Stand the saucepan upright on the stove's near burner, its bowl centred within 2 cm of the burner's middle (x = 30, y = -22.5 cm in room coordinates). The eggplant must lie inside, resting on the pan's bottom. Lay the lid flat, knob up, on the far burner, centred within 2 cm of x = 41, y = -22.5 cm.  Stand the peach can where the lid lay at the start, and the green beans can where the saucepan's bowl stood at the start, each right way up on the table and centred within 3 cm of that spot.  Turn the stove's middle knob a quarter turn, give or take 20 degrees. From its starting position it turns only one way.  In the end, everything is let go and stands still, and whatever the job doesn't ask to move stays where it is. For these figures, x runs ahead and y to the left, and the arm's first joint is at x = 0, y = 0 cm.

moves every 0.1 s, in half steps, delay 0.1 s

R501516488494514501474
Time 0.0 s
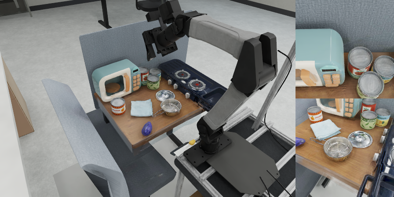C540 R509604439457563564583501555068

R502530478485530501474
R506544469479542502484
R509558461473548501505
R519572458470554498500
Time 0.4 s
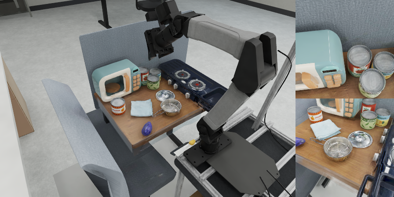C540 R507605437463564567590506544048

R522578456466556496500
R524580456464558496500
R524582456463558495500
R526584452465558494500
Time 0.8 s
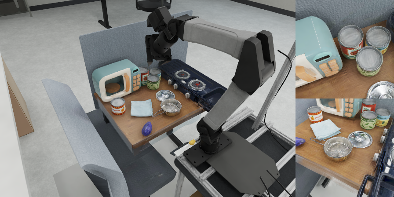C540 R507613431479573565598514517045

R526586450465558494500
R526586447465558494500
R526586447465558494500
R524584444465556494500
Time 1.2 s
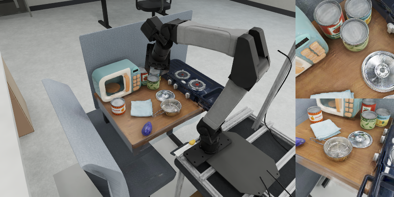C540 R508620426491581558599516493045

R524580442465556494500
R524576442468554495500
R523574445468556495500
R524572447468556495500
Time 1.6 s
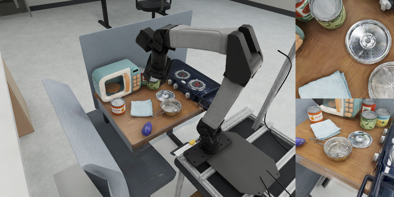C540 R508629420503588547593514467045

R522568448467554493500
R521564446468552495500
R519558447469546496500
R518552452473540496500
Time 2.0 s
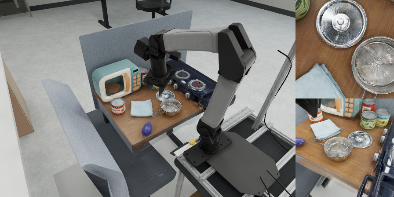C540 R510637415514593533581509442045

R516544458475534495500
R514540463478528496500
R514538463479524495500
R515536465481522494500
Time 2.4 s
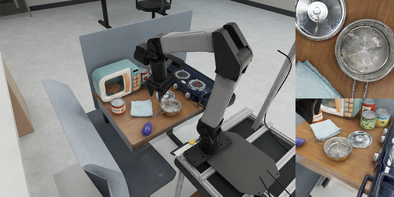C540 R510640413515595526573507432045

R515536465481520494500
R516534466481520494500
R516530471483514493500
R516524475486510491500
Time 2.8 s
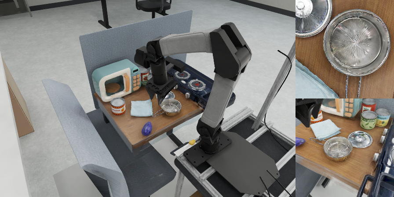C540 R510642411517596521567504426045

R516520478489506492500
R516518480489504492500
R516518480489504492500
R516518480489502492500
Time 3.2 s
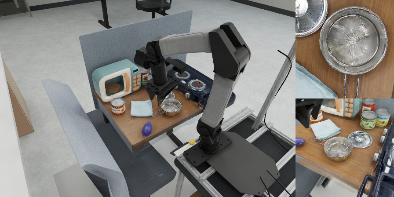C540 R510643410517597519566503425045

R513516482492502493500
R510510488494500494500
R504504495
hold
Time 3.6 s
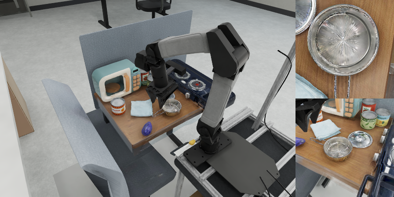C540 R512645408520597516566499425045

hold
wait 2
R508522511
R516540521
R518546522
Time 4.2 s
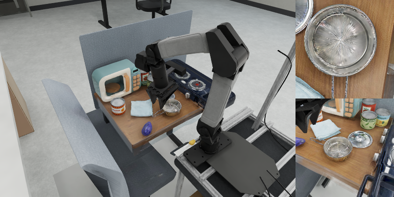C540 R513647408522597515565497424045

R507544526
R495538525506496506500
R492536523506496506500
R495532521506498506500
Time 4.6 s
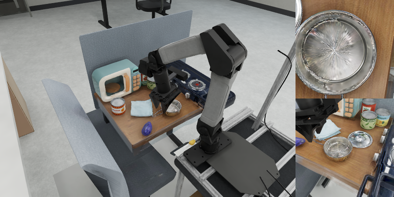C540 R516655409523596513565495424045

R494526519506498506500
R493522517506498506500
R493520517505498504500
R495520516505498504500
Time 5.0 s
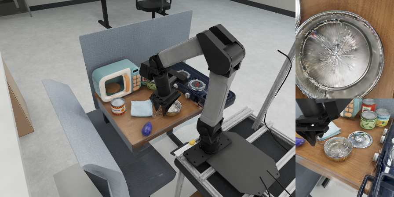C540 R516658410522597514565496424045

R496518514
R498514513
R497508511
R497504511
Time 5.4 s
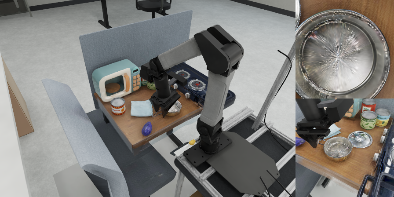C540 R516660411521597515565497424045

R497504511
R498502510
R498502510
R499502507
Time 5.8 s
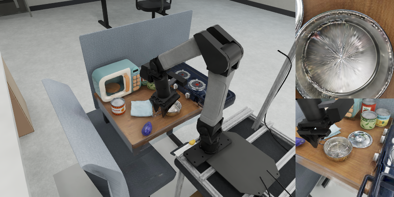C540 R515660412520597515566498425045

R499502503
hold
hold
hold
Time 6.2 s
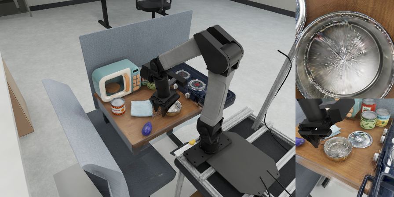C540 R515661412520597516566499425045

hold
R500500500500500500460
R500500500500500500460
R500500500500500500468
R500500500500500500482
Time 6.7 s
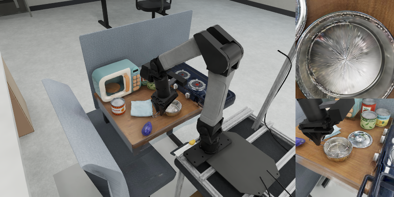C540 R515661412520597516566499425019

R500500500500500500482
R500500500500500500482
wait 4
R505468504
R510438506502500499490
R530408527504494498490
R550386546505486502490
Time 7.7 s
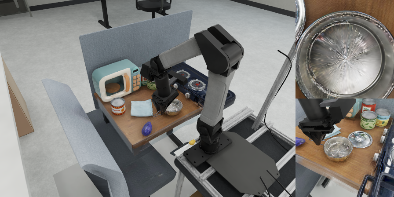C540 R516656413520597515566498425019

R568398555504482500490
R576422548501478497490
R569446536498474496490
R567458537498472496490
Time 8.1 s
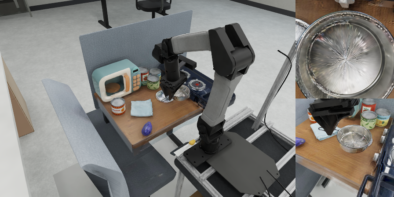C540 R529644423519597517570499428019

R563460546502474499490
R561460551504474500490
R560466557504476500490
R560474561504476500490
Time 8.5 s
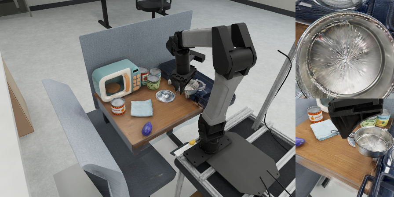C540 R540641430519597517575497434019

R559482564504478500490
R561484567505478502490
R558480566505476502490
R551478566508476502490
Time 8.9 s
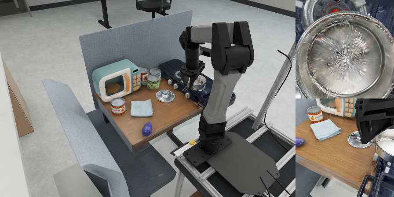C540 R550640437518597517578496438019

R536480555508478502490
R519496540508482502490
R509510529507486501490
R503518523507490501490
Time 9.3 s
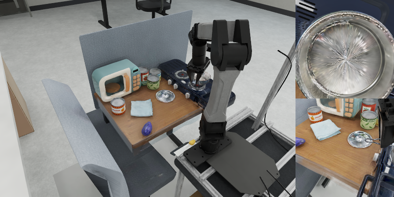C540 R556641443516597520583498445019

R503522519505494502490
R505522513
R503518514
R503516514
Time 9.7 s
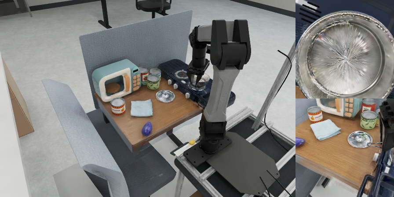C540 R556644444515597520584498446019

R503516514504496500490
R503516514
R502510512
R501504511
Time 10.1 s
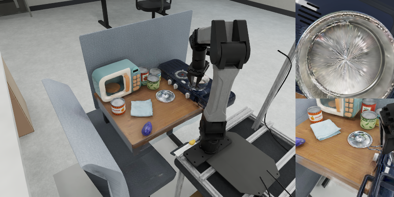C540 R557646444515597521585498447019

R500500509
R499500507
R501500506
R501500506
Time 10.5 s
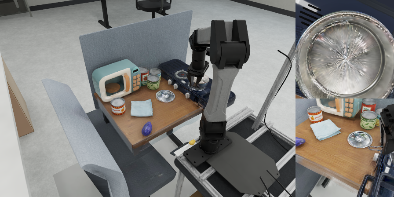C540 R557647445515597521585498448019

R500500504
hold
hold
hold
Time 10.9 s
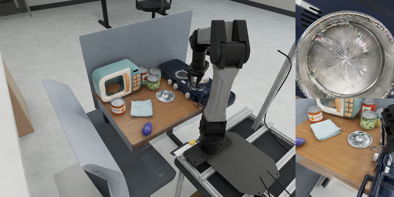C540 R557647446515596522585499448019

hold
R500500500500500500518
R500500500500500500518
R500500500500500500518
hold
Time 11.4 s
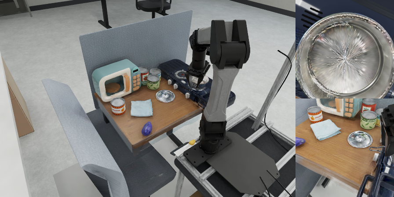C540 R557647446515596523585499448039

hold
hold
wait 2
R495464496
R493430495498498501500
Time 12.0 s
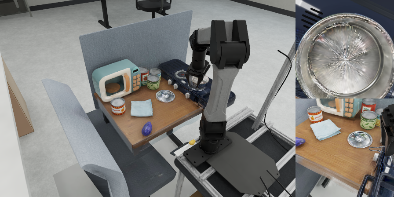C540 R557646445515597522585499448036

R458410489498496501500
R424404486501494502500
R402434469498492501500
R401460460
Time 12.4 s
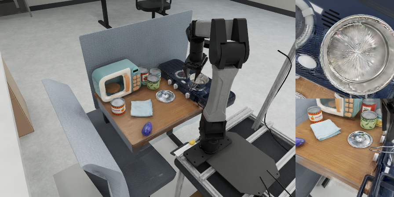C540 R547636446512596523588500453036

R414476462496502500500
R447480476500506500500
R445488486503506501500
R438500490503506501500
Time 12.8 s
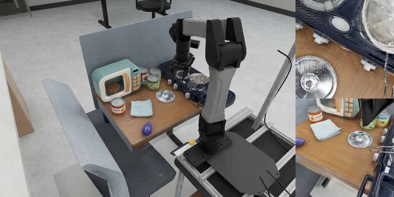C540 R535635440510597520589500455036

R425508488
R436510491502502499500
R452518496
R465522503504506500500
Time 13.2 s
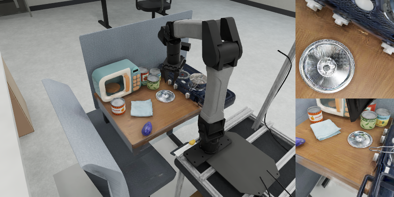C540 R525637438509598519590500456036

R468524504504504500500
R469526501
R471524502
R477518503
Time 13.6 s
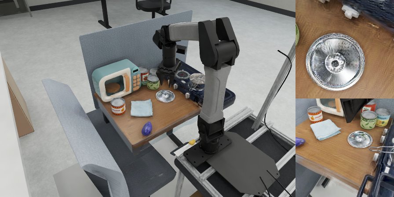C540 R521641437509598519590501456036

R481516503503502501500
R483514502
R482516500
R479516500
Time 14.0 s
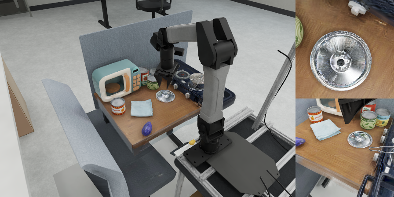C540 R519643437508598520590501456036

R481512499
R487508500
R492504502
R494504501
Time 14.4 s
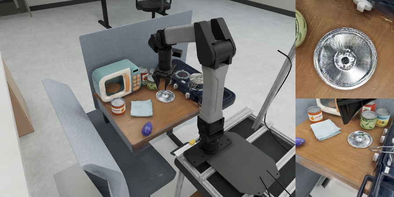C540 R517644437508598520590501456036

R496504500
R496504500
R496504500
hold
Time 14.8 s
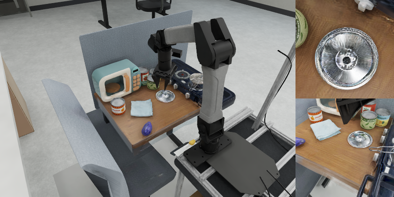C540 R517644437508598520590502456036

hold
hold
hold
hold
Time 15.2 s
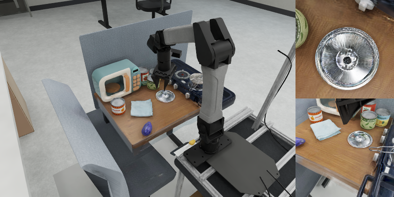C540 R517644437509598520589501455036

hold
R513516520
R524534541
R534550559
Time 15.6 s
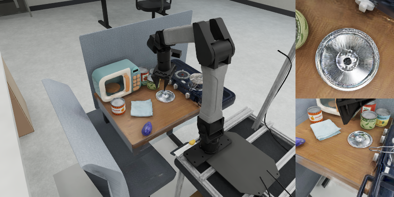C540 R517646439509597520589501455036

R539552565
R532544560
R516524543504496503500
R505522531505496504500
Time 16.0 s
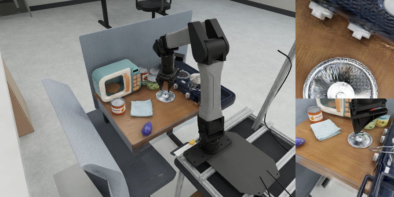C540 R523656447512598519588498453036

R499522523505496504500
R501526520503496505500
R505530513
R506526511
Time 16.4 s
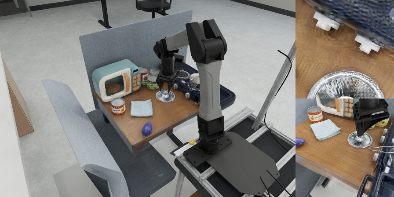C540 R523660449511597520589499454036

R503522510
R501518511
R503518510
R504518507
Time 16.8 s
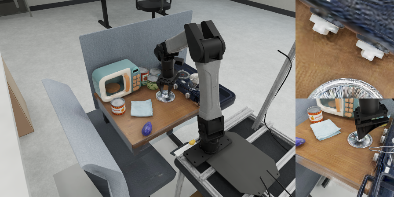C540 R524663450511597521589500455036

R503514505
R502508504
R502504504
R502502504
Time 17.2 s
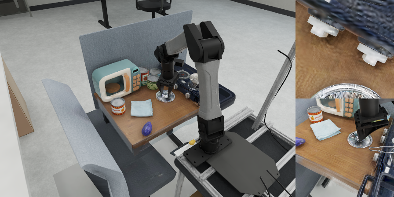C540 R524664450511597521589500455036

hold
hold
hold
hold
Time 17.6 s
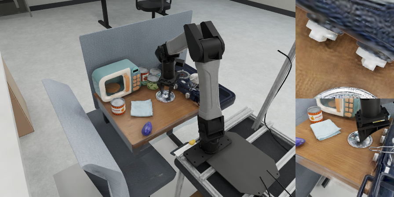C540 R524664451510597520589501455036

hold
hold
hold
hold
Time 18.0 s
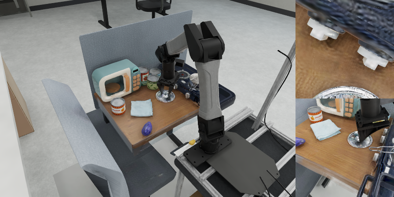C540 R524664451509598520589501455036

R498498496
R496498493
R496498493
R496500493
R499500494
R499498494
R499498494
R499498494
R499498494
R499498494
R499500494
R499500494
R499500494
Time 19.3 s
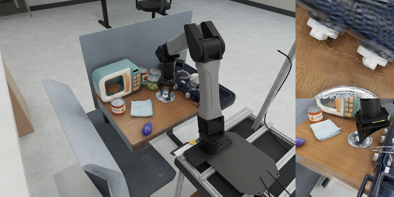C540 R524664450509597521589502455036

R498500496
R498500496498498501464
R498500496498498501464
R497498499501498502477
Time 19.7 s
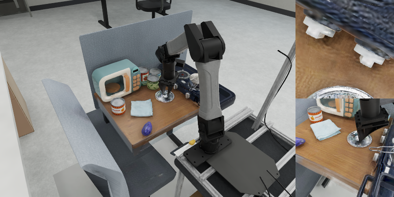C540 R524664450509598520589501455011

R498498501500498500490
R498498501500498500490
R499498503500498500490
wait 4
R500466500
R501434497
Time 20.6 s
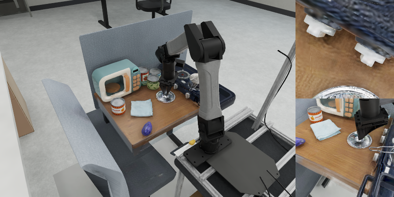C540 R524664449509598519589500455011

R507394510502496499490
R512360527507494501490
R535360556510482502490
R556380572507472501490
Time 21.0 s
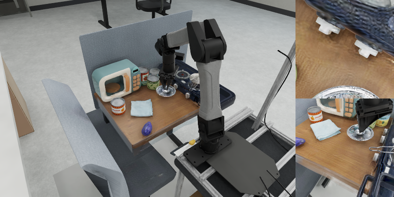C540 R523649452508598520591501460011

R577424572502470499490
R580462569497470495490
R570492558492468493490
R562504557491470496490
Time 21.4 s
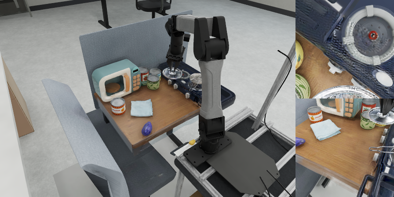C540 R534638466505597524596502471011

R559498564496472497490
R562494569499476498490
R565498572501472497490
R562506569501470497490
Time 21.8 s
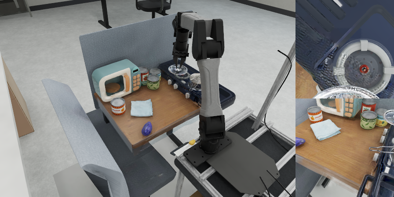C540 R543638478502597524599501485011

R554510555499470498490
R539526531497478499490
R524534512497488499490
R514538504497494499490
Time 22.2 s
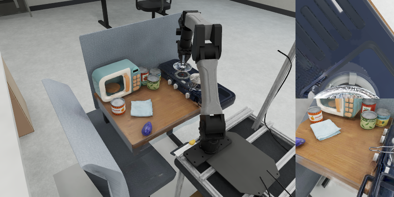C540 R548642482500598521600501496011

R512540510
R510530519
R511528521509500500490
R511526521509502500490
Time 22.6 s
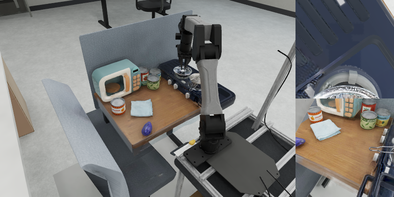C540 R548647481500598519600501498011

R510526519506502499490
R510514524509502500490
R511512526509502500490
R511512521509504500490
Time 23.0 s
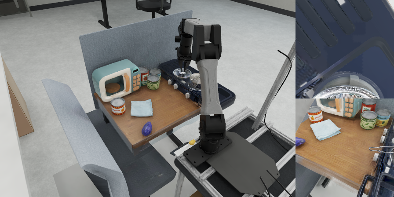C540 R548649482500598520600501498011

R511512517506504499490
R512510514
R513504516506504499490
R513504516506504499490
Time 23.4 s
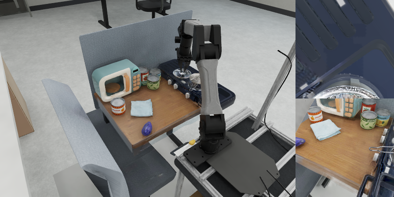C540 R548650482500598521600501498011

R512504514506504499490
R511502512
R511502508
R507498505
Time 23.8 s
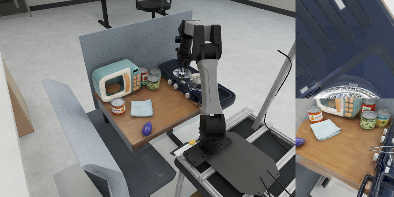C540 R549650484500597523600501497011

R504500503
hold
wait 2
R490470490500496500540
R481440481501494502540
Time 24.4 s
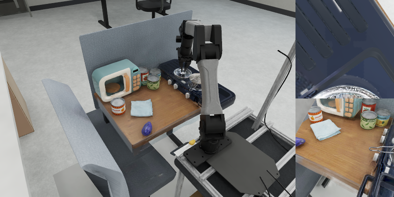C540 R549650484500597523600501497025

R463440461506484503540
R444438446514474504538
R436444444516470505519
R424456452519470506511
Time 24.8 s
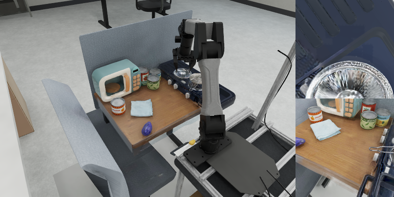C540 R545646475499598522600500504076

R425470461520472508500
R425480454518476508500
R443480469514482509500
R442474472515482508500
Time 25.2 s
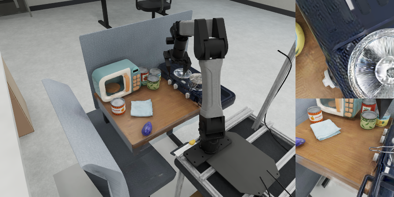C540 R536645465494597525599502515074

R437474468517484507500
R430476449514482506500
R421476440514480506500
R421476445518480508500
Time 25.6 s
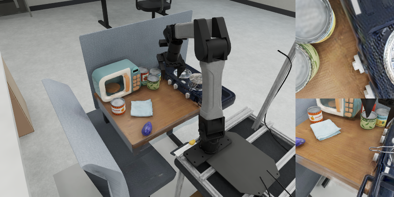C540 R525645456489595529596503527074

R426478446518480508500
R448480466515486508500
R446480467514488509500
R444482462513488507500
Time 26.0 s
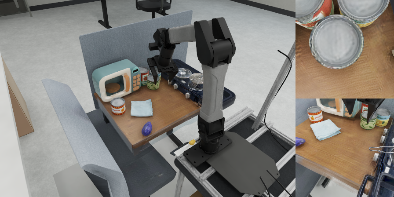C540 R517644448484593532593504535074

R434484444513486507500
R445482457512488505500
R446480458513490507500
R446482458513490507500
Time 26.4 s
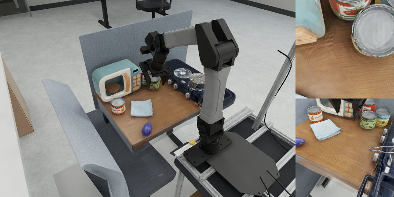C540 R509644441480592533590504543074

R440484448513488507500
R450484457510488506500
R448484458513488507500
R447486456513486507500
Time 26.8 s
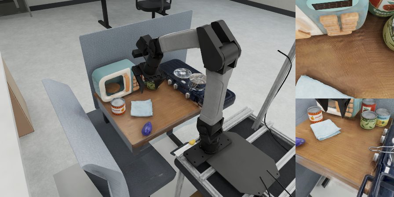C540 R501644433476591534586504550074

R440488443515482508500
R449486455511484508500
R449488459512486510500
R446488458514486509500
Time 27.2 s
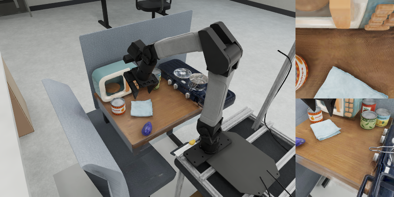C540 R493644424471589535580503559074

R441492450514484509500
R448490453511484508500
R456486464511490508500
R464486474511494508500
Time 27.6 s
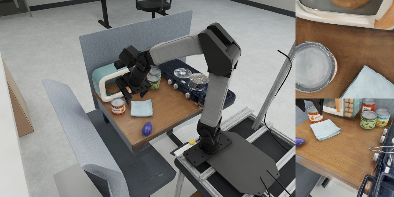C540 R485645416466587535574502567074

R467488477511494508500
R470490473508492507500
R475490479506494506500
R478488484506496506500
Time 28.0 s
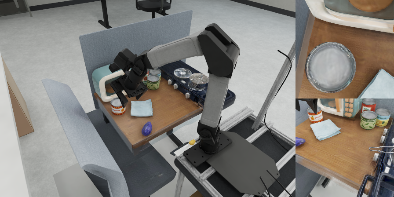C540 R481646412463586536571501570074

R481488485505496504500
R480490484505496504500
R482492483505496504500
R480492484505496504500
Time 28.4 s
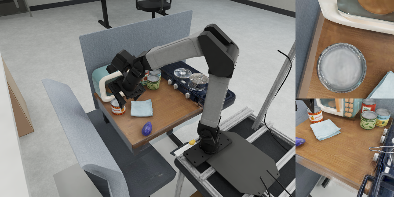C540 R479645410461585536570501572074

R484494488
R489494492
R494496497
R495496496
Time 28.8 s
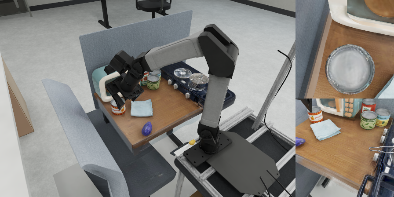C540 R477645409460584537569501573074

R495496496
R495496496
R495496496
R496496497
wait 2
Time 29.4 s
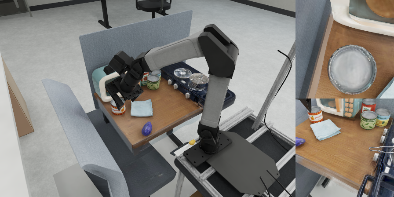C540 R477645409460584537569501573074

hold
R490514515500494500500
R481530528498490501500
R472548545498484501500
R468556551497482499500
R467546549500480500500
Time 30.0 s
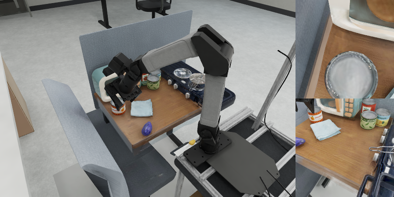C540 R475653414461585535566499575074

R468520533500482504500
R460506528502486508500
R460504526502490508500
R462512527501494506500
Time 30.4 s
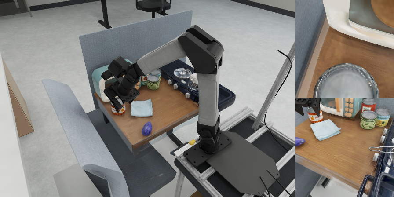C540 R471655417458584534562500578074

R472516524
R477514521
R479510520
R477508521
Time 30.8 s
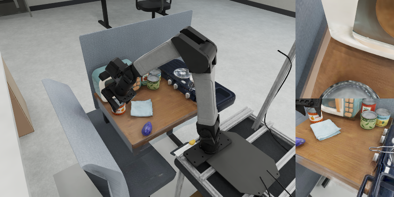C540 R469658419458584534562500578074

R479510520
R481510519
R486508516
R489504513
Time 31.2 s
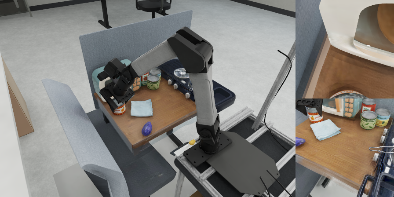C540 R467659420457584534562500578074

R490502512
R492502511
R492502511
R494502510
R495502507
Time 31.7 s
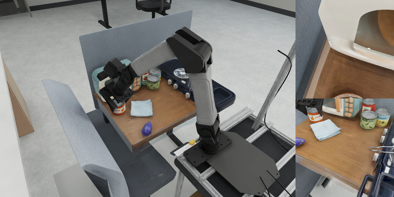C540 R466659421457584534562500579074

R497502504
hold
hold
hold
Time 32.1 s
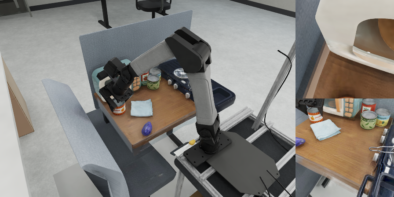C540 R466659422456584533561501579074

hold
R500500500500500500478
R500500500500500500478
R500500500500500500489
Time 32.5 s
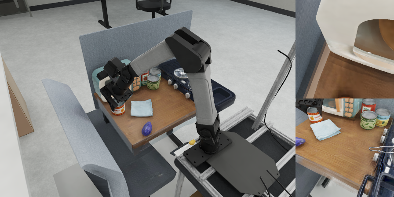C540 R466659422456584533561501580062

R500500500500500500490
R500500500500500500491
R500500500500500500491
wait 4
R510470502
R522440502
R548416513500506500490
R569396522501512502490
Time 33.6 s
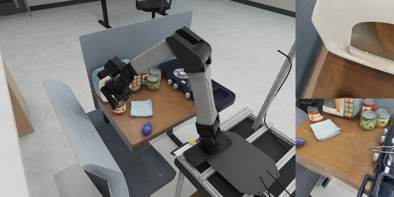C540 R468656423457584532561501579062

R583412533501514502490
R590442533500512500490
R588474525498508496490
R593496516496504493490
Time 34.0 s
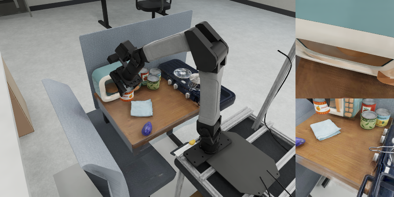C540 R481644433458582539569501572062

R594504511494502494490
R590502511495502496490
R588498516496502497490
R585498518499502498490
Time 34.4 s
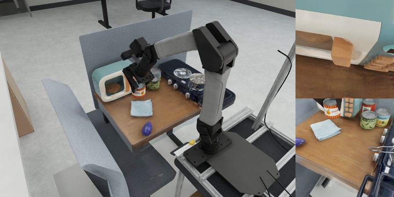C540 R494644439461583540572501569062

R581500516499502498490
R583504515499502498490
R581506516499504498490
R577506518500504500490
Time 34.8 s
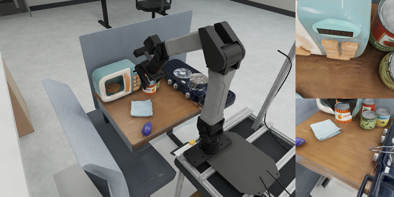C540 R508646444464584542576501565062

R576512519500504500490
R570516517501504502490
R561516517501502502490
R541512510
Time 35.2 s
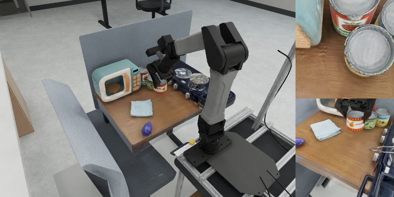C540 R520648449467584543580501560062

R521520505503498501490
R510534497
R507542492
R508544494
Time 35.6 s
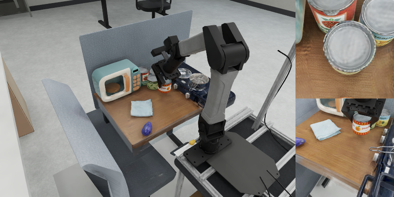C540 R522651450466583544579500561062

R509536495
R505528497
R504524495
R504526495499500503490
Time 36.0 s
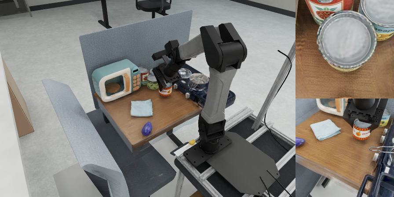C540 R523655451466583544579500561062

R506528494
R507526492
R503518489
R501512488
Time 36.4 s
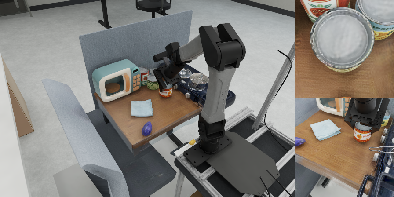C540 R523657452466583544580501560062

R501510488
R501510486
R501512486
R502510487
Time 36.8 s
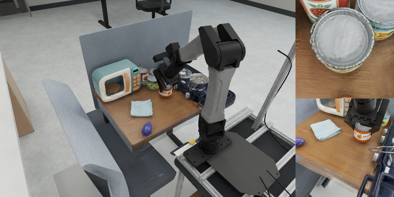C540 R524658451466583544580501560062

R501502493
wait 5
R498496501
R498496501
hold
R501496502
hold
hold
hold
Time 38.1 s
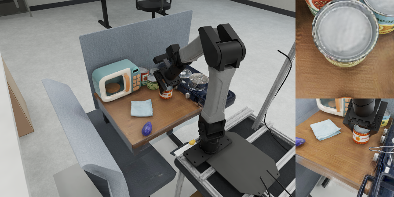C540 R524658450465583543579502561062

hold
hold
R500500500500500500514
R500500500500500500513
R500500500500500500511
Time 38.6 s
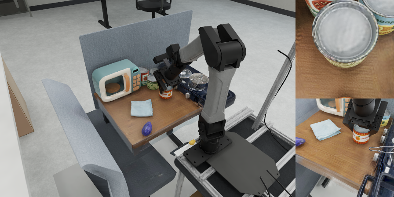C540 R524658450465583543579501561075

hold
hold
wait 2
R508472489
R514442479
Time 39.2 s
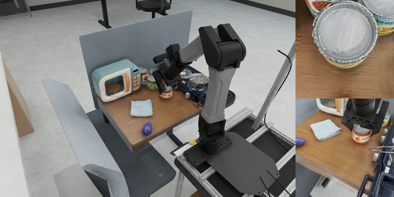C540 R524656450465583544579501561075

R511422478504504503500
R507416483506510503500
R490440498511516508500
R481466508512522510500
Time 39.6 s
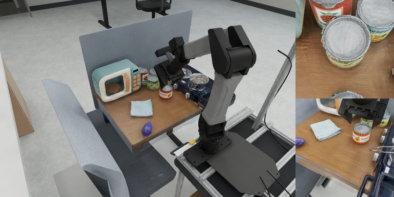C540 R524644449463578551581500559075

R478488514512524510500
R478500514511522508500
R483502516511520508500
R485496519513518507500
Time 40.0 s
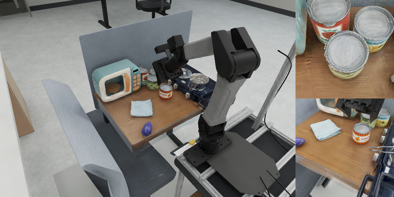C540 R521644449464574556585501553075

R484492522514518506500
R482490521514518506500
R484492520513518507500
R490494515510514506500
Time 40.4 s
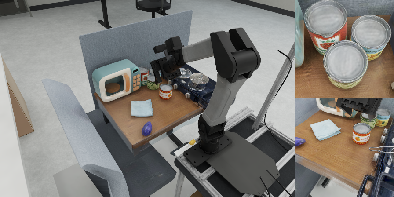C540 R518643452465569563588500548075

R498496513506512503500
R499498507505508502500
R498498505503506501500
hold
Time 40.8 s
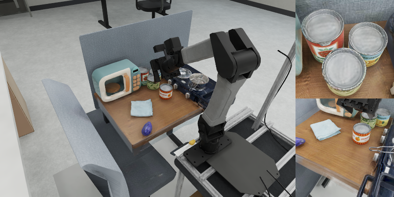C540 R518643453466567566589501546075

hold
hold
hold
hold
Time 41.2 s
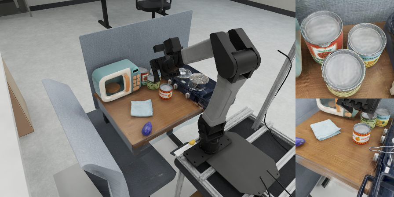C540 R518643453467567566590500544075

hold
hold
hold
R486516521
R475532543500496500500
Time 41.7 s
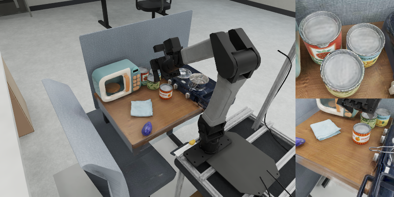C540 R517644454467567566590500544075

R467548561
R464546569501500502500
R463532567
R470508554509500504500
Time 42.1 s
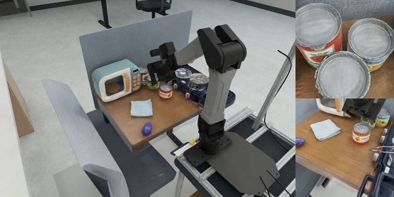C540 R513654461468570564590501544075

R474504548509500504500
R478506544506500503500
R480514543
R483516536
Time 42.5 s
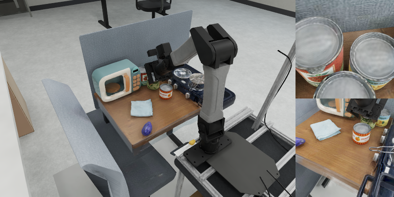C540 R510656466467568566590501544075

R486514530
R487510527
R489508526
R488508524
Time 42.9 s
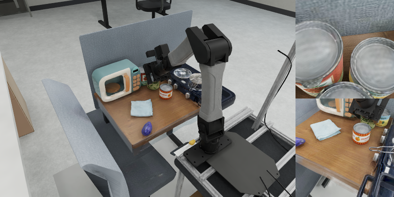C540 R509658469467568566590501544075

R490510524
R491510521
R493506517
R494502514
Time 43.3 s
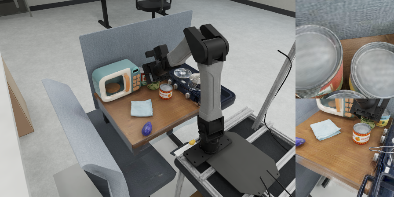C540 R509659470467568566590501544075

R495500512
R495500512
R496502509
R496502509
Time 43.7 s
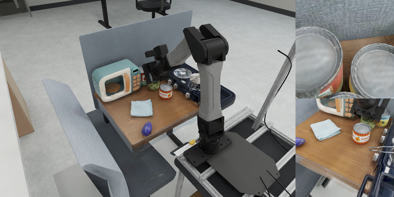C540 R508659471467567566590501544075

R498502508
R498502505
hold
hold
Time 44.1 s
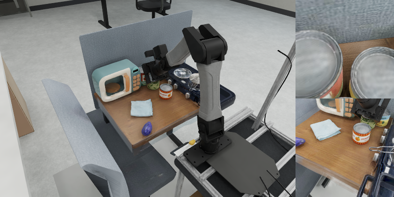C540 R508659472467567566590501544075

hold
hold
R500500500500500500477
R500500500500500500477
R500500500500500500487
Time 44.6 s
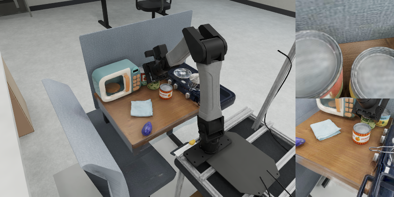C540 R508659472467567566590501544065

R500500500500500500488
R500500500500500500488
R500500500500500500488
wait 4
R507468492
R513434482
R517390473500504500490
R517350468503506501490
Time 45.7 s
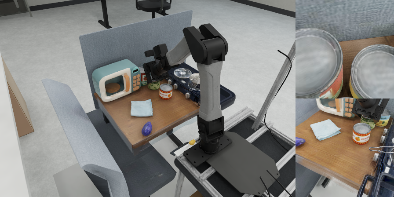C540 R509655470467569565590501544064

R523340454503512501490
R533360430500514500490
R543422402491514496490
R549474388487512493490
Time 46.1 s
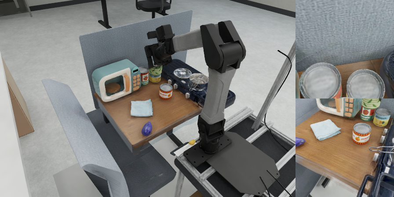C540 R511627464468561572592501539064

R553506383485512492490
R546526408484508491490
R542528414487508493490
R542526417493508495490
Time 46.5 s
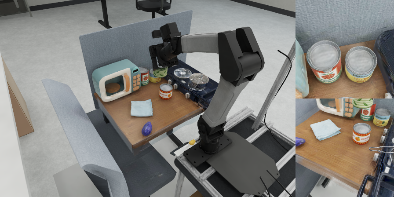C540 R517628452472565571593501536064

R546530399493510495490
R536520422494508497490
R534530432496508497490
R535546434496510497490
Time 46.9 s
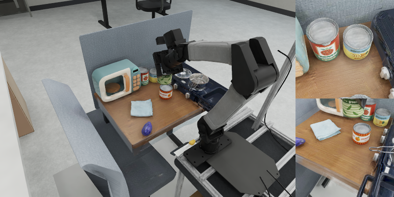C540 R520629442474565571594502534064

R540564418495510496490
R529544439496508497490
R526544455500510500490
R524554460502510499490
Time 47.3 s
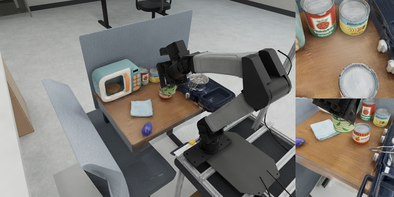C540 R524637432477567570595501531064

R526572452499510498490
R521560459499508498490
R513546482503506501490
R505536497508506502490
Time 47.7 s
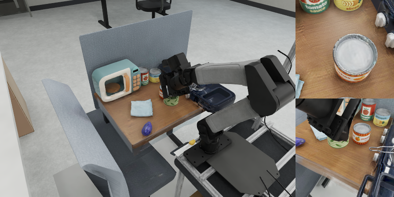C540 R528649425480570569596500528064

R503536501509504504490
R504536498505504502490
R504532498
R502524499
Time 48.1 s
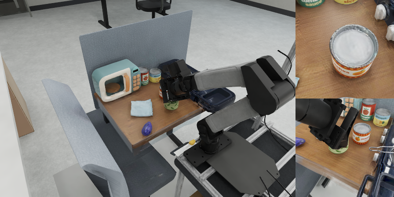C540 R528653425481569570596500527064

R503522496
R504524495
R505526493
R505526493
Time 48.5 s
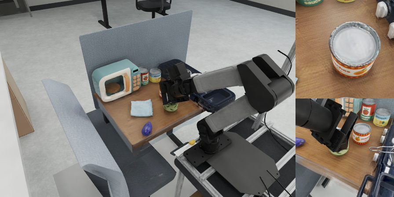C540 R527656425480568571596501526064

R506520494
R506512494
R506508494
R506508494
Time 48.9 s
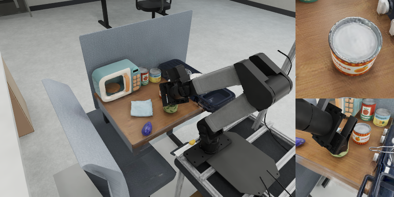C540 R527657425480568571596501526064

R508510494
R507510492
R507508492
R504502495
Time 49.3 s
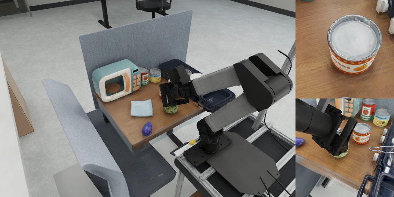C540 R528659425481568571597500526064

hold
hold
hold
hold
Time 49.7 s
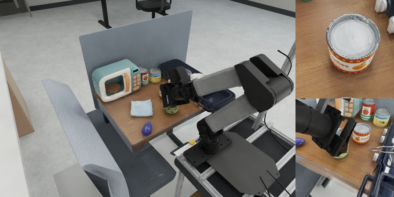C540 R528658425481567571597500526064

hold
R499502498500500500514
R500502500500500500511
R500502500500500500509
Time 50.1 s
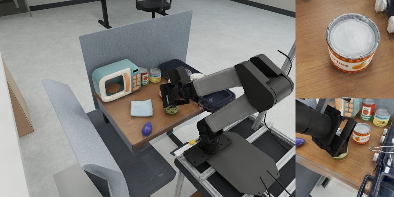C540 R528658424481568571597500526076

hold
hold
hold
R504470486
R508438473
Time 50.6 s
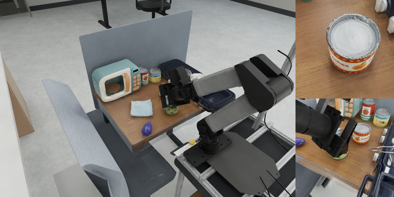C540 R528657424480567572597501526074

R510400454
R511378444494502497500
R503424433478516493500
R498480424465530489500
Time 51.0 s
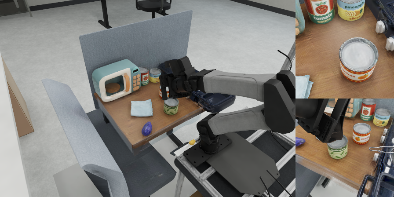C540 R524636419476562575596506526074

R491530414457536487500
R491544412458540486500
R485528417468542492500
R472508426480540497500
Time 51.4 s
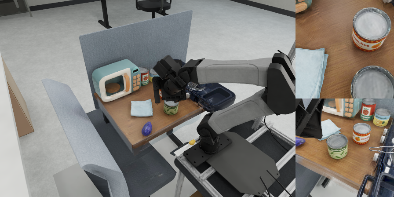C540 R518643405488577562599503515074

R464502433484538500500
R462504434487536500500
R478500455491530500500
R476500454491530500500
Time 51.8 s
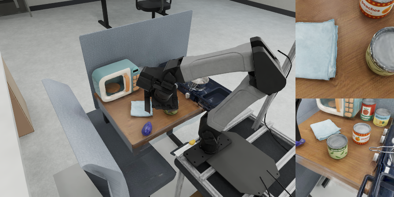C540 R511645395495581558600503505074

R471500450491528500500
R454502436488526499500
R467500452491522500500
R467500452488526502500
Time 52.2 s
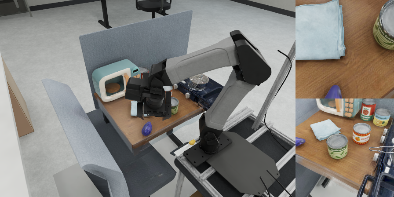C540 R504646387500583555600503495074

R471502450484528500500
R464506442481526499500
R467506447482524500500
R481502460484518500500
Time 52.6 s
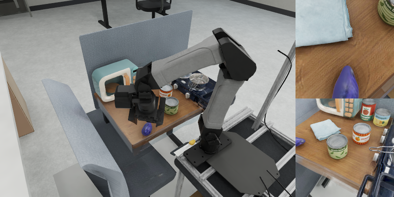C540 R498647381504586551599504484074

R488504465484518500500
R488504470485518497500
R488506468485516497500
R487506471485514497500
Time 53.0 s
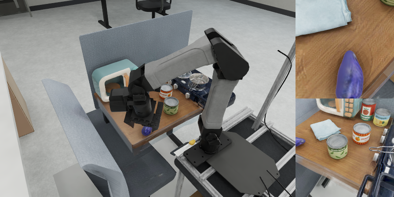C540 R496648377508589546597504476074

R489504472486512499500
R489504474486512499500
R489504474487512498500
R490502476487510498500
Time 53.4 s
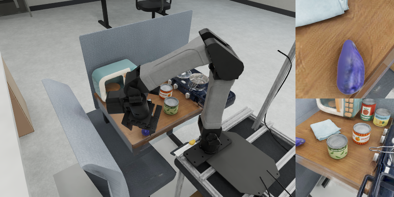C540 R494650375510590542595503470074

R494500480489508497500
R496498484491504496500
R498496488494502497500
R499496489494502497500
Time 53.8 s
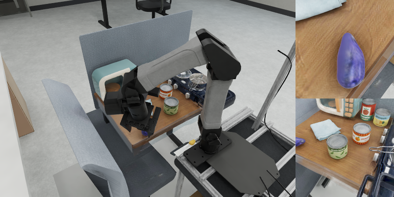C540 R494650374511591540595503468074

R499496489494502497500
R499496489494500497500
R500496491
R502500495
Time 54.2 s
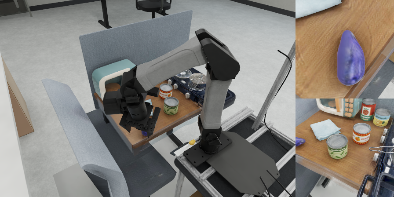C540 R493650373511592538595502468074

R504500498
hold
hold
hold
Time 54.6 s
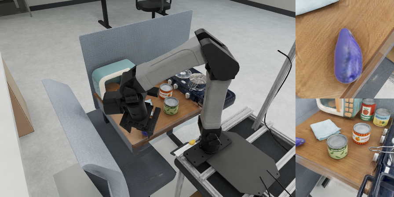C540 R494650373512592537595500467074

hold
R510504527503496501482
R521508552503492501482
R531516574503488501493
R534518584504486503509
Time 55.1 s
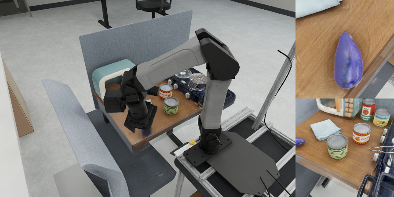C540 R498652379514592536595498469058

R524518575505482504500
R509512552507484505500
R501520536507486505500
R498526526508492507500
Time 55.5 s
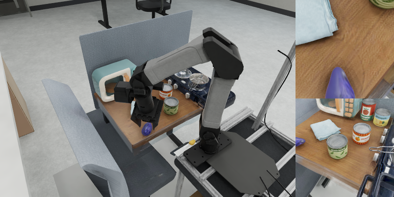C540 R500654385512592536596497473055

R502532524507494505500
R504530525506498503500
R500524525506500503500
R501524522506500503500
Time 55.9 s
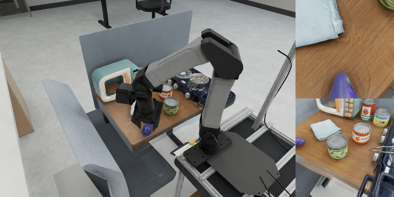C540 R500658387510593537597499476055

R504526520505500502500
R508528519
R508526519
R507522517
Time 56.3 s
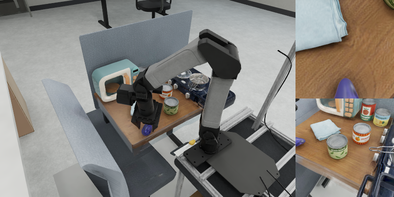C540 R500661388509593537597500476055

R508516516
R508512514
R509510513
R510508510
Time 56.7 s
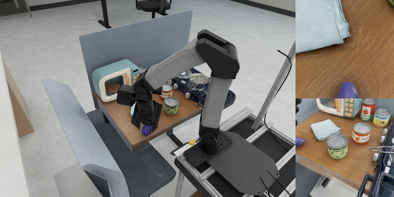C540 R499661389508593537597501476055

R511508512
R510506510
R506504508
R500500504
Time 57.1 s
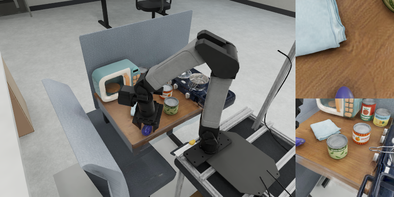C540 R501662390509592538597500476055

hold
hold
hold
hold
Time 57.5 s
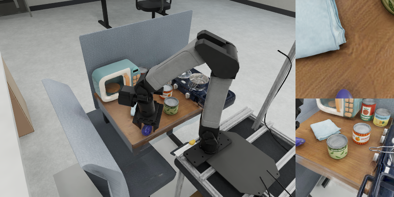C540 R501663390509592539597500476055

R499498498500500500467
R499498498500500500467
R499498498500500500479
R499498498500500500489
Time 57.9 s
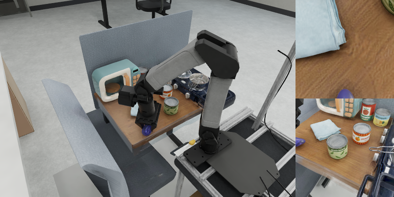C540 R501663390509592539597500476033

R500498500500500500490
R500498500500500500490
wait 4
R503466494
R505434488500496500490
R529412521501490502490
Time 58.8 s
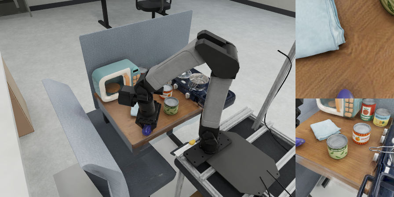C540 R501658390509592539597500477033

R556406550502484504490
R576428566501482497490
R580448561498478492490
R569464549497470490490
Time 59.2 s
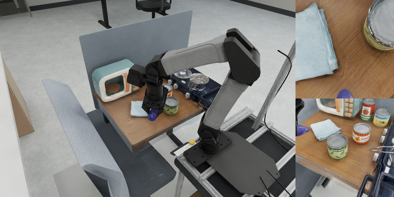C540 R511645401506591542598503479033

R546478527495472491490
R544480531495472496490
R545480537494474497490
R551476550496474500490
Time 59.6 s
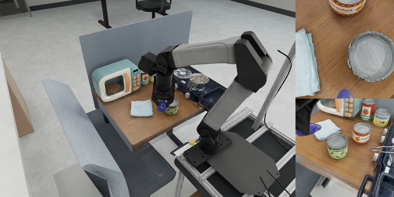C540 R521642408507591541599499487033

R534480538497476504490
R527478542500474504490
R527478551501474506490
R537476564501474506490
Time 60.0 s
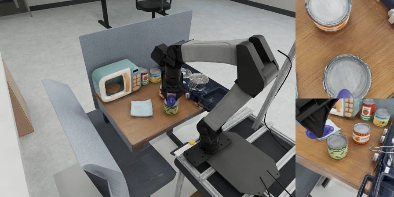C540 R528640413506592539600497493033

R522478554504478507490
R519478553504474507490
R524482558504474507490
R538484571503476505490
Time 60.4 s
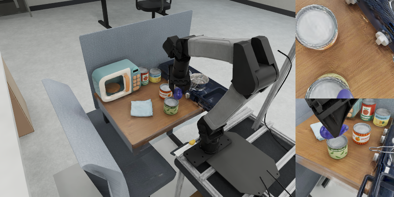C540 R537637423502592539600498499033

R527488558503480505490
R524488558503476505490
R528486562504474507490
R540484574504476507490
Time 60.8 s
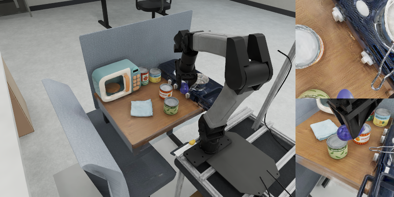C540 R543636429500592538600498504033

R528486562506480506490
R526486561506478506490
R530486561505478504490
R541486573505478504490
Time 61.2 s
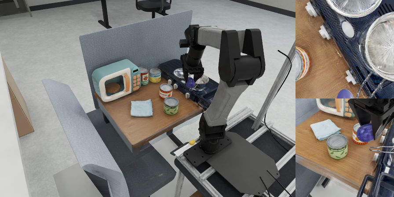C540 R550634439498592539600498510033

R533490557505482504490
R532490556503480505490
R533488557503478505490
R544486570503476505490
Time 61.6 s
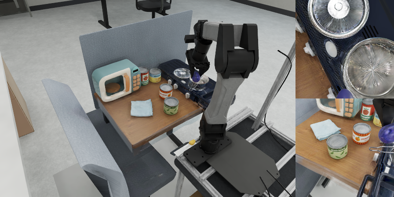C540 R558633448495592540599499515033

R534490552502480504490
R530514543499478503490
R525532539497476504490
R522538538497478506490
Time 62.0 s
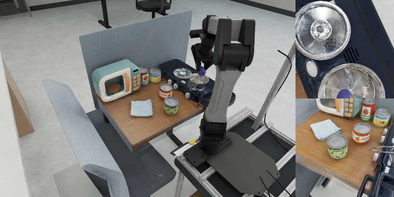C540 R565633456493591540597498522033

R518546529500484504490
R503540523505488504490
R492538520509490504490
R490544512505494504490
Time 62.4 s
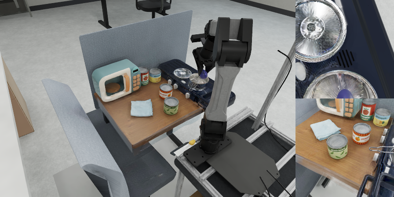C540 R568639458491592538596498527033

R491544509503494505490
R492536511503496505490
R493532513503496505490
R492532511503496505490
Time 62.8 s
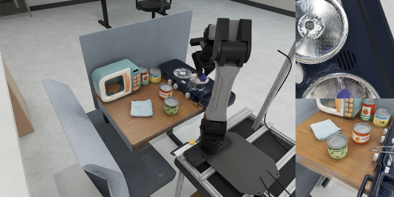C540 R568643459491592539596498527033

R490534507503496505490
R491536505500496504490
R491530505500496504490
R492522506500496504490
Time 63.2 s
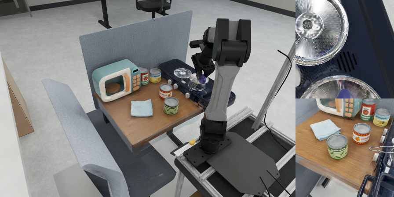C540 R568646459491592539596498527033

R492516506
R493516504
R492516502
R492516502
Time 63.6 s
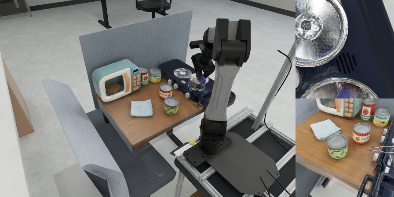C540 R568646459490591539596499528033

R492514502
R494510501
R496504502
hold
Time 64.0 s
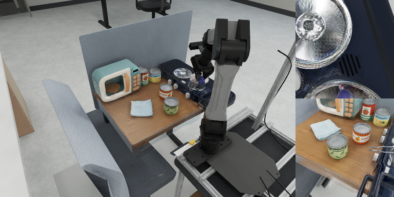C540 R567648460488591539596500529033

hold
hold
hold
hold
R501498497500500500516
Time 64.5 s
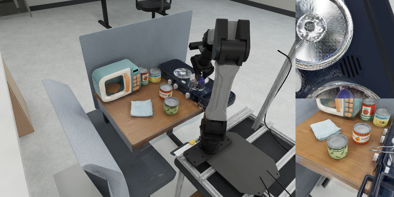C540 R567648460488591539596500529033

R501498497500500500516
R501498497500500500513
hold
hold
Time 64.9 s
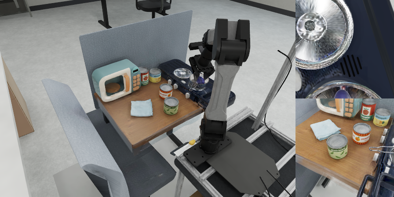C540 R567648460488591539596500529047

hold
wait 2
R500464500
R499432498
R490396498501496497500
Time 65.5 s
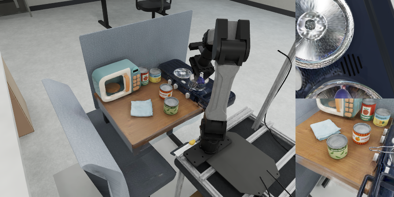C540 R567647459488592537596501529047

R483372502506494494500
R457398491506488490500
R429438477501484486500
R417476467494484485500
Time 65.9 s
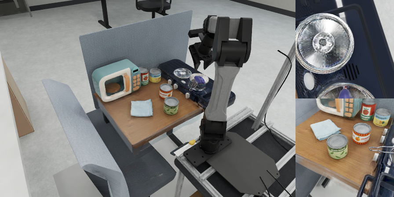C540 R561631461488590542594496535047

R420504470494486480500
R430514474498488479500
R439518478499490478500
R461508491505496484500
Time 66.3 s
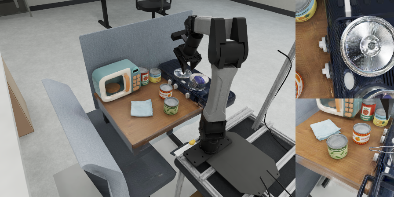C540 R546634455489593535587492548047

R475510504509498486500
R486516508510500488500
R486520508510498488500
R482516509509498491500
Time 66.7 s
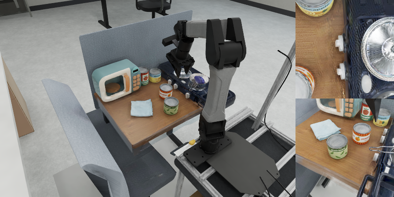C540 R542638454493593536584487552047

R483512511509498491500
R489510513510500493500
R490512512507500492500
R491514509505500493500
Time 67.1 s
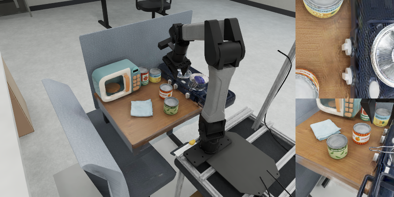C540 R539640454494592538582483555047

R491514509505500493500
R490516507503500494500
R494514506502500495500
R498510508
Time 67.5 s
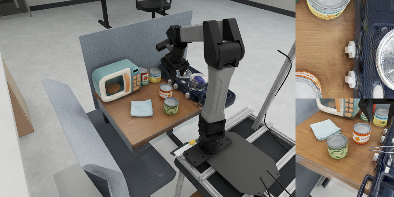C540 R537641454494592539581482556047

R501508506502504495500
R501510506502504495500
R503510505
R500510504
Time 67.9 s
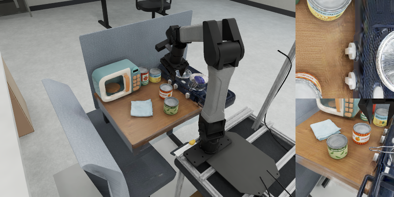C540 R537641455495592539581481556047

R502508504
R501504502
hold
hold
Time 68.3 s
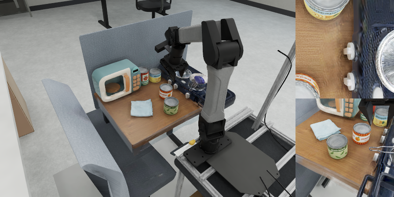C540 R538642455497592540581479554047

hold
hold
R489518522498498501460
R481536542498498501460
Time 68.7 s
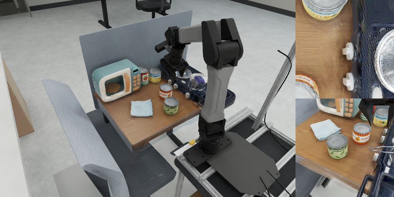C540 R538643455497592539581479554034

R475546559501498502466
R472536567504498503488
R474516566509500504500
R477496555512500505500
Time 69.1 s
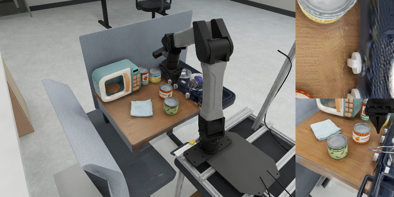C540 R535654462499594535581480555000

R483498541512500505500
R489502531509500504500
R493510529506500503500
R495512525
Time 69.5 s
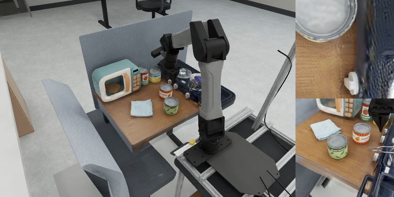C540 R534655465498593538581480555000

R496510522
R499506519
R502506517
R506508515
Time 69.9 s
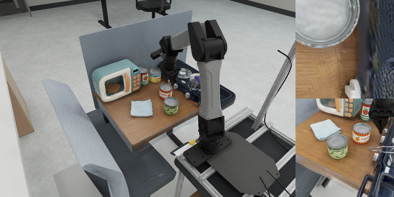C540 R533657467497592538581480555000

R507510510
R506510503
R505506502
R505502504
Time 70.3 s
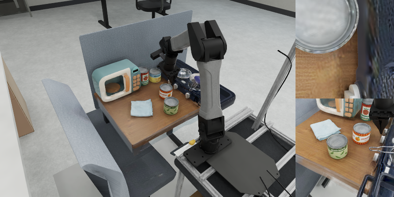C540 R533659468497592539581479554000

R505502504
R505502504
R504500503
R504500503
hold
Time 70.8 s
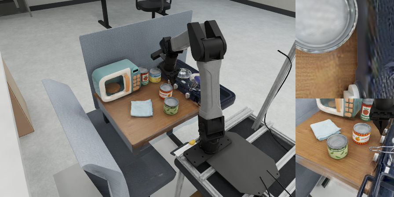C540 R533659468497592539582479554000

hold
hold
hold
hold
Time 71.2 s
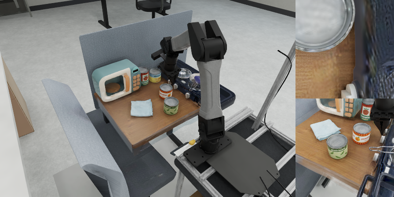C540 R534659468497592539581479554000

R501500497498500501500
R501500493497498499500
R505502488494500497500
R509502484493500495500
R512502480490502494500
R514502479490502494500
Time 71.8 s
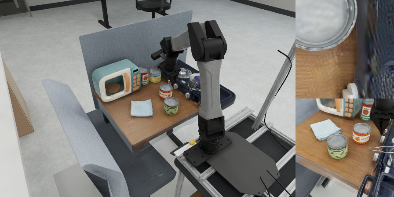C540 R534659467497592538581480555000

R513502477489502492500
R516502475489502492500
R519504472488502490500
R520504469485502490500
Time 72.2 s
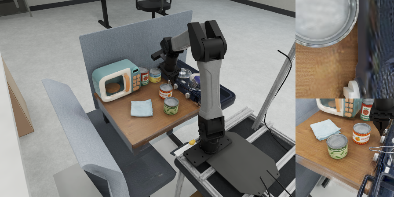C540 R534659467498593537581480555000

R519504472488502490500
R517502477491502491500
R516502478491502491500
R517502477491502491500
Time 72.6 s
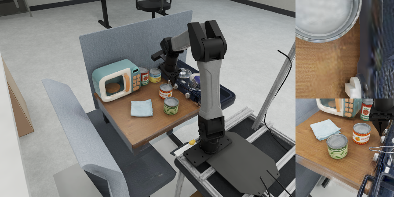C540 R534659466498593536581480556000

R516502478491502491500
R516502478491502491500
R515502481492502493500
R512504484494502494500
R504502495
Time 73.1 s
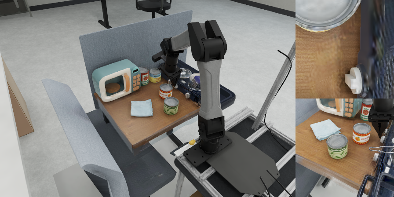C540 R537660462503595530580480556000

R498500508
R493498513505500504500
R491498514506500503500
R491498514506500503500
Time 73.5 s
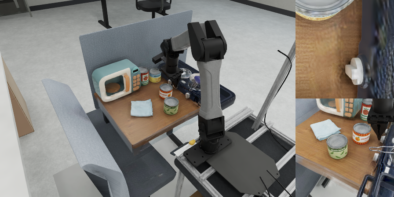C540 R537660462504595530580479556000

R491498514506500503500
R492498511
R493498508
R494498506
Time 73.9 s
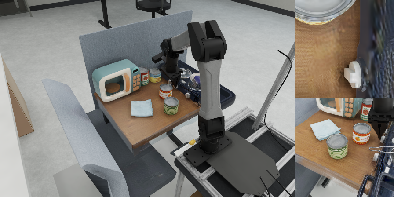C540 R537660463503595532580479556000

R495500503
hold
hold
R500500496
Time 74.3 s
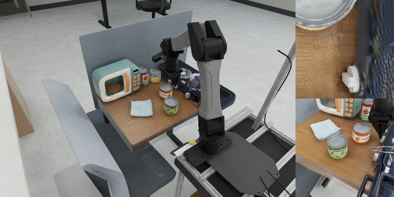C540 R537660464503594533580478555000

R500500496
R500500496
R500500496
R500500496
R500492491
R500482487
R501458477
R500434470
R494404460509498509500
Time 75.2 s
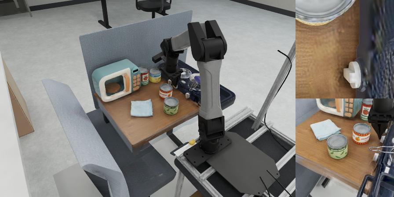C540 R538658461503595530580479556000

R489386454520498516500
R487380446518498513500
R486388440511498508500
R488430456
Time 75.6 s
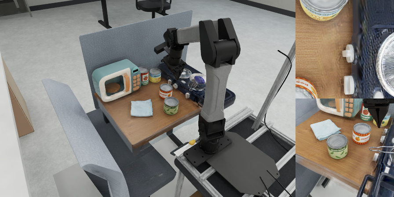C540 R536639454497591540581478554000

R494466472
R500482487
R497484495
R497484499
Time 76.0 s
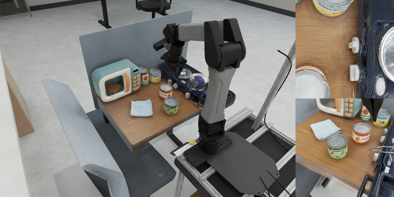C540 R536638451498592538581479555000

R496484502
R495484503
R495484503
R496488502
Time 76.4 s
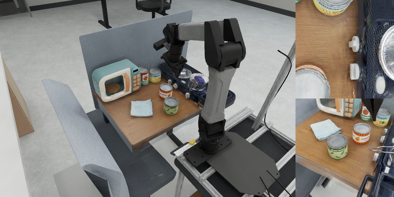C540 R536637451497592538581480555000

R498492501
R500496500
hold
hold
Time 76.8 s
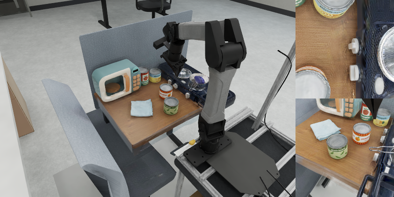C540 R536636451497592539581479555000

hold
R500500500500500500540
R500500500500500500540
R500500500500500500540
R500500500500500500540
R500500500500500500528
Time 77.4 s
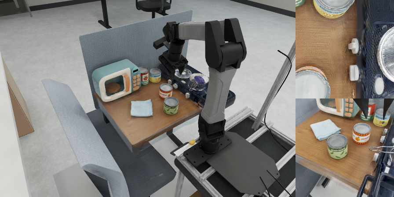C540 R536636451497592539581479555065

R500500500500500500518
hold
hold
hold
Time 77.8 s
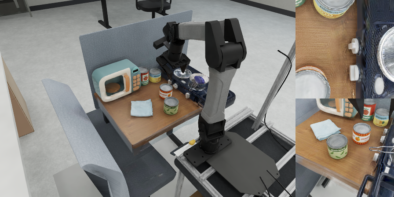C540 R536636451497592539581479555074

hold
hold
hold
hold
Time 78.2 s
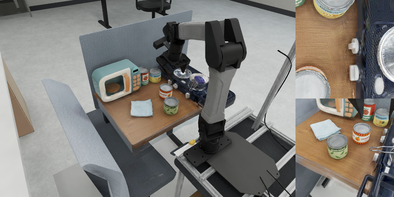C540 R536636451497592539581479555074

hold
hold
hold
hold
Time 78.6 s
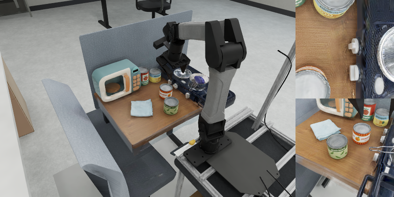C540 R536636451497592539581479555074

hold
hold
hold
hold
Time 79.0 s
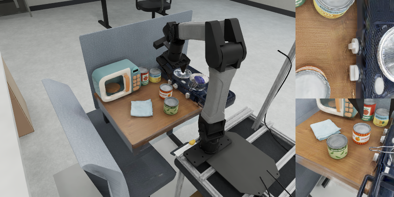C540 R536636451497592539581479555074

done
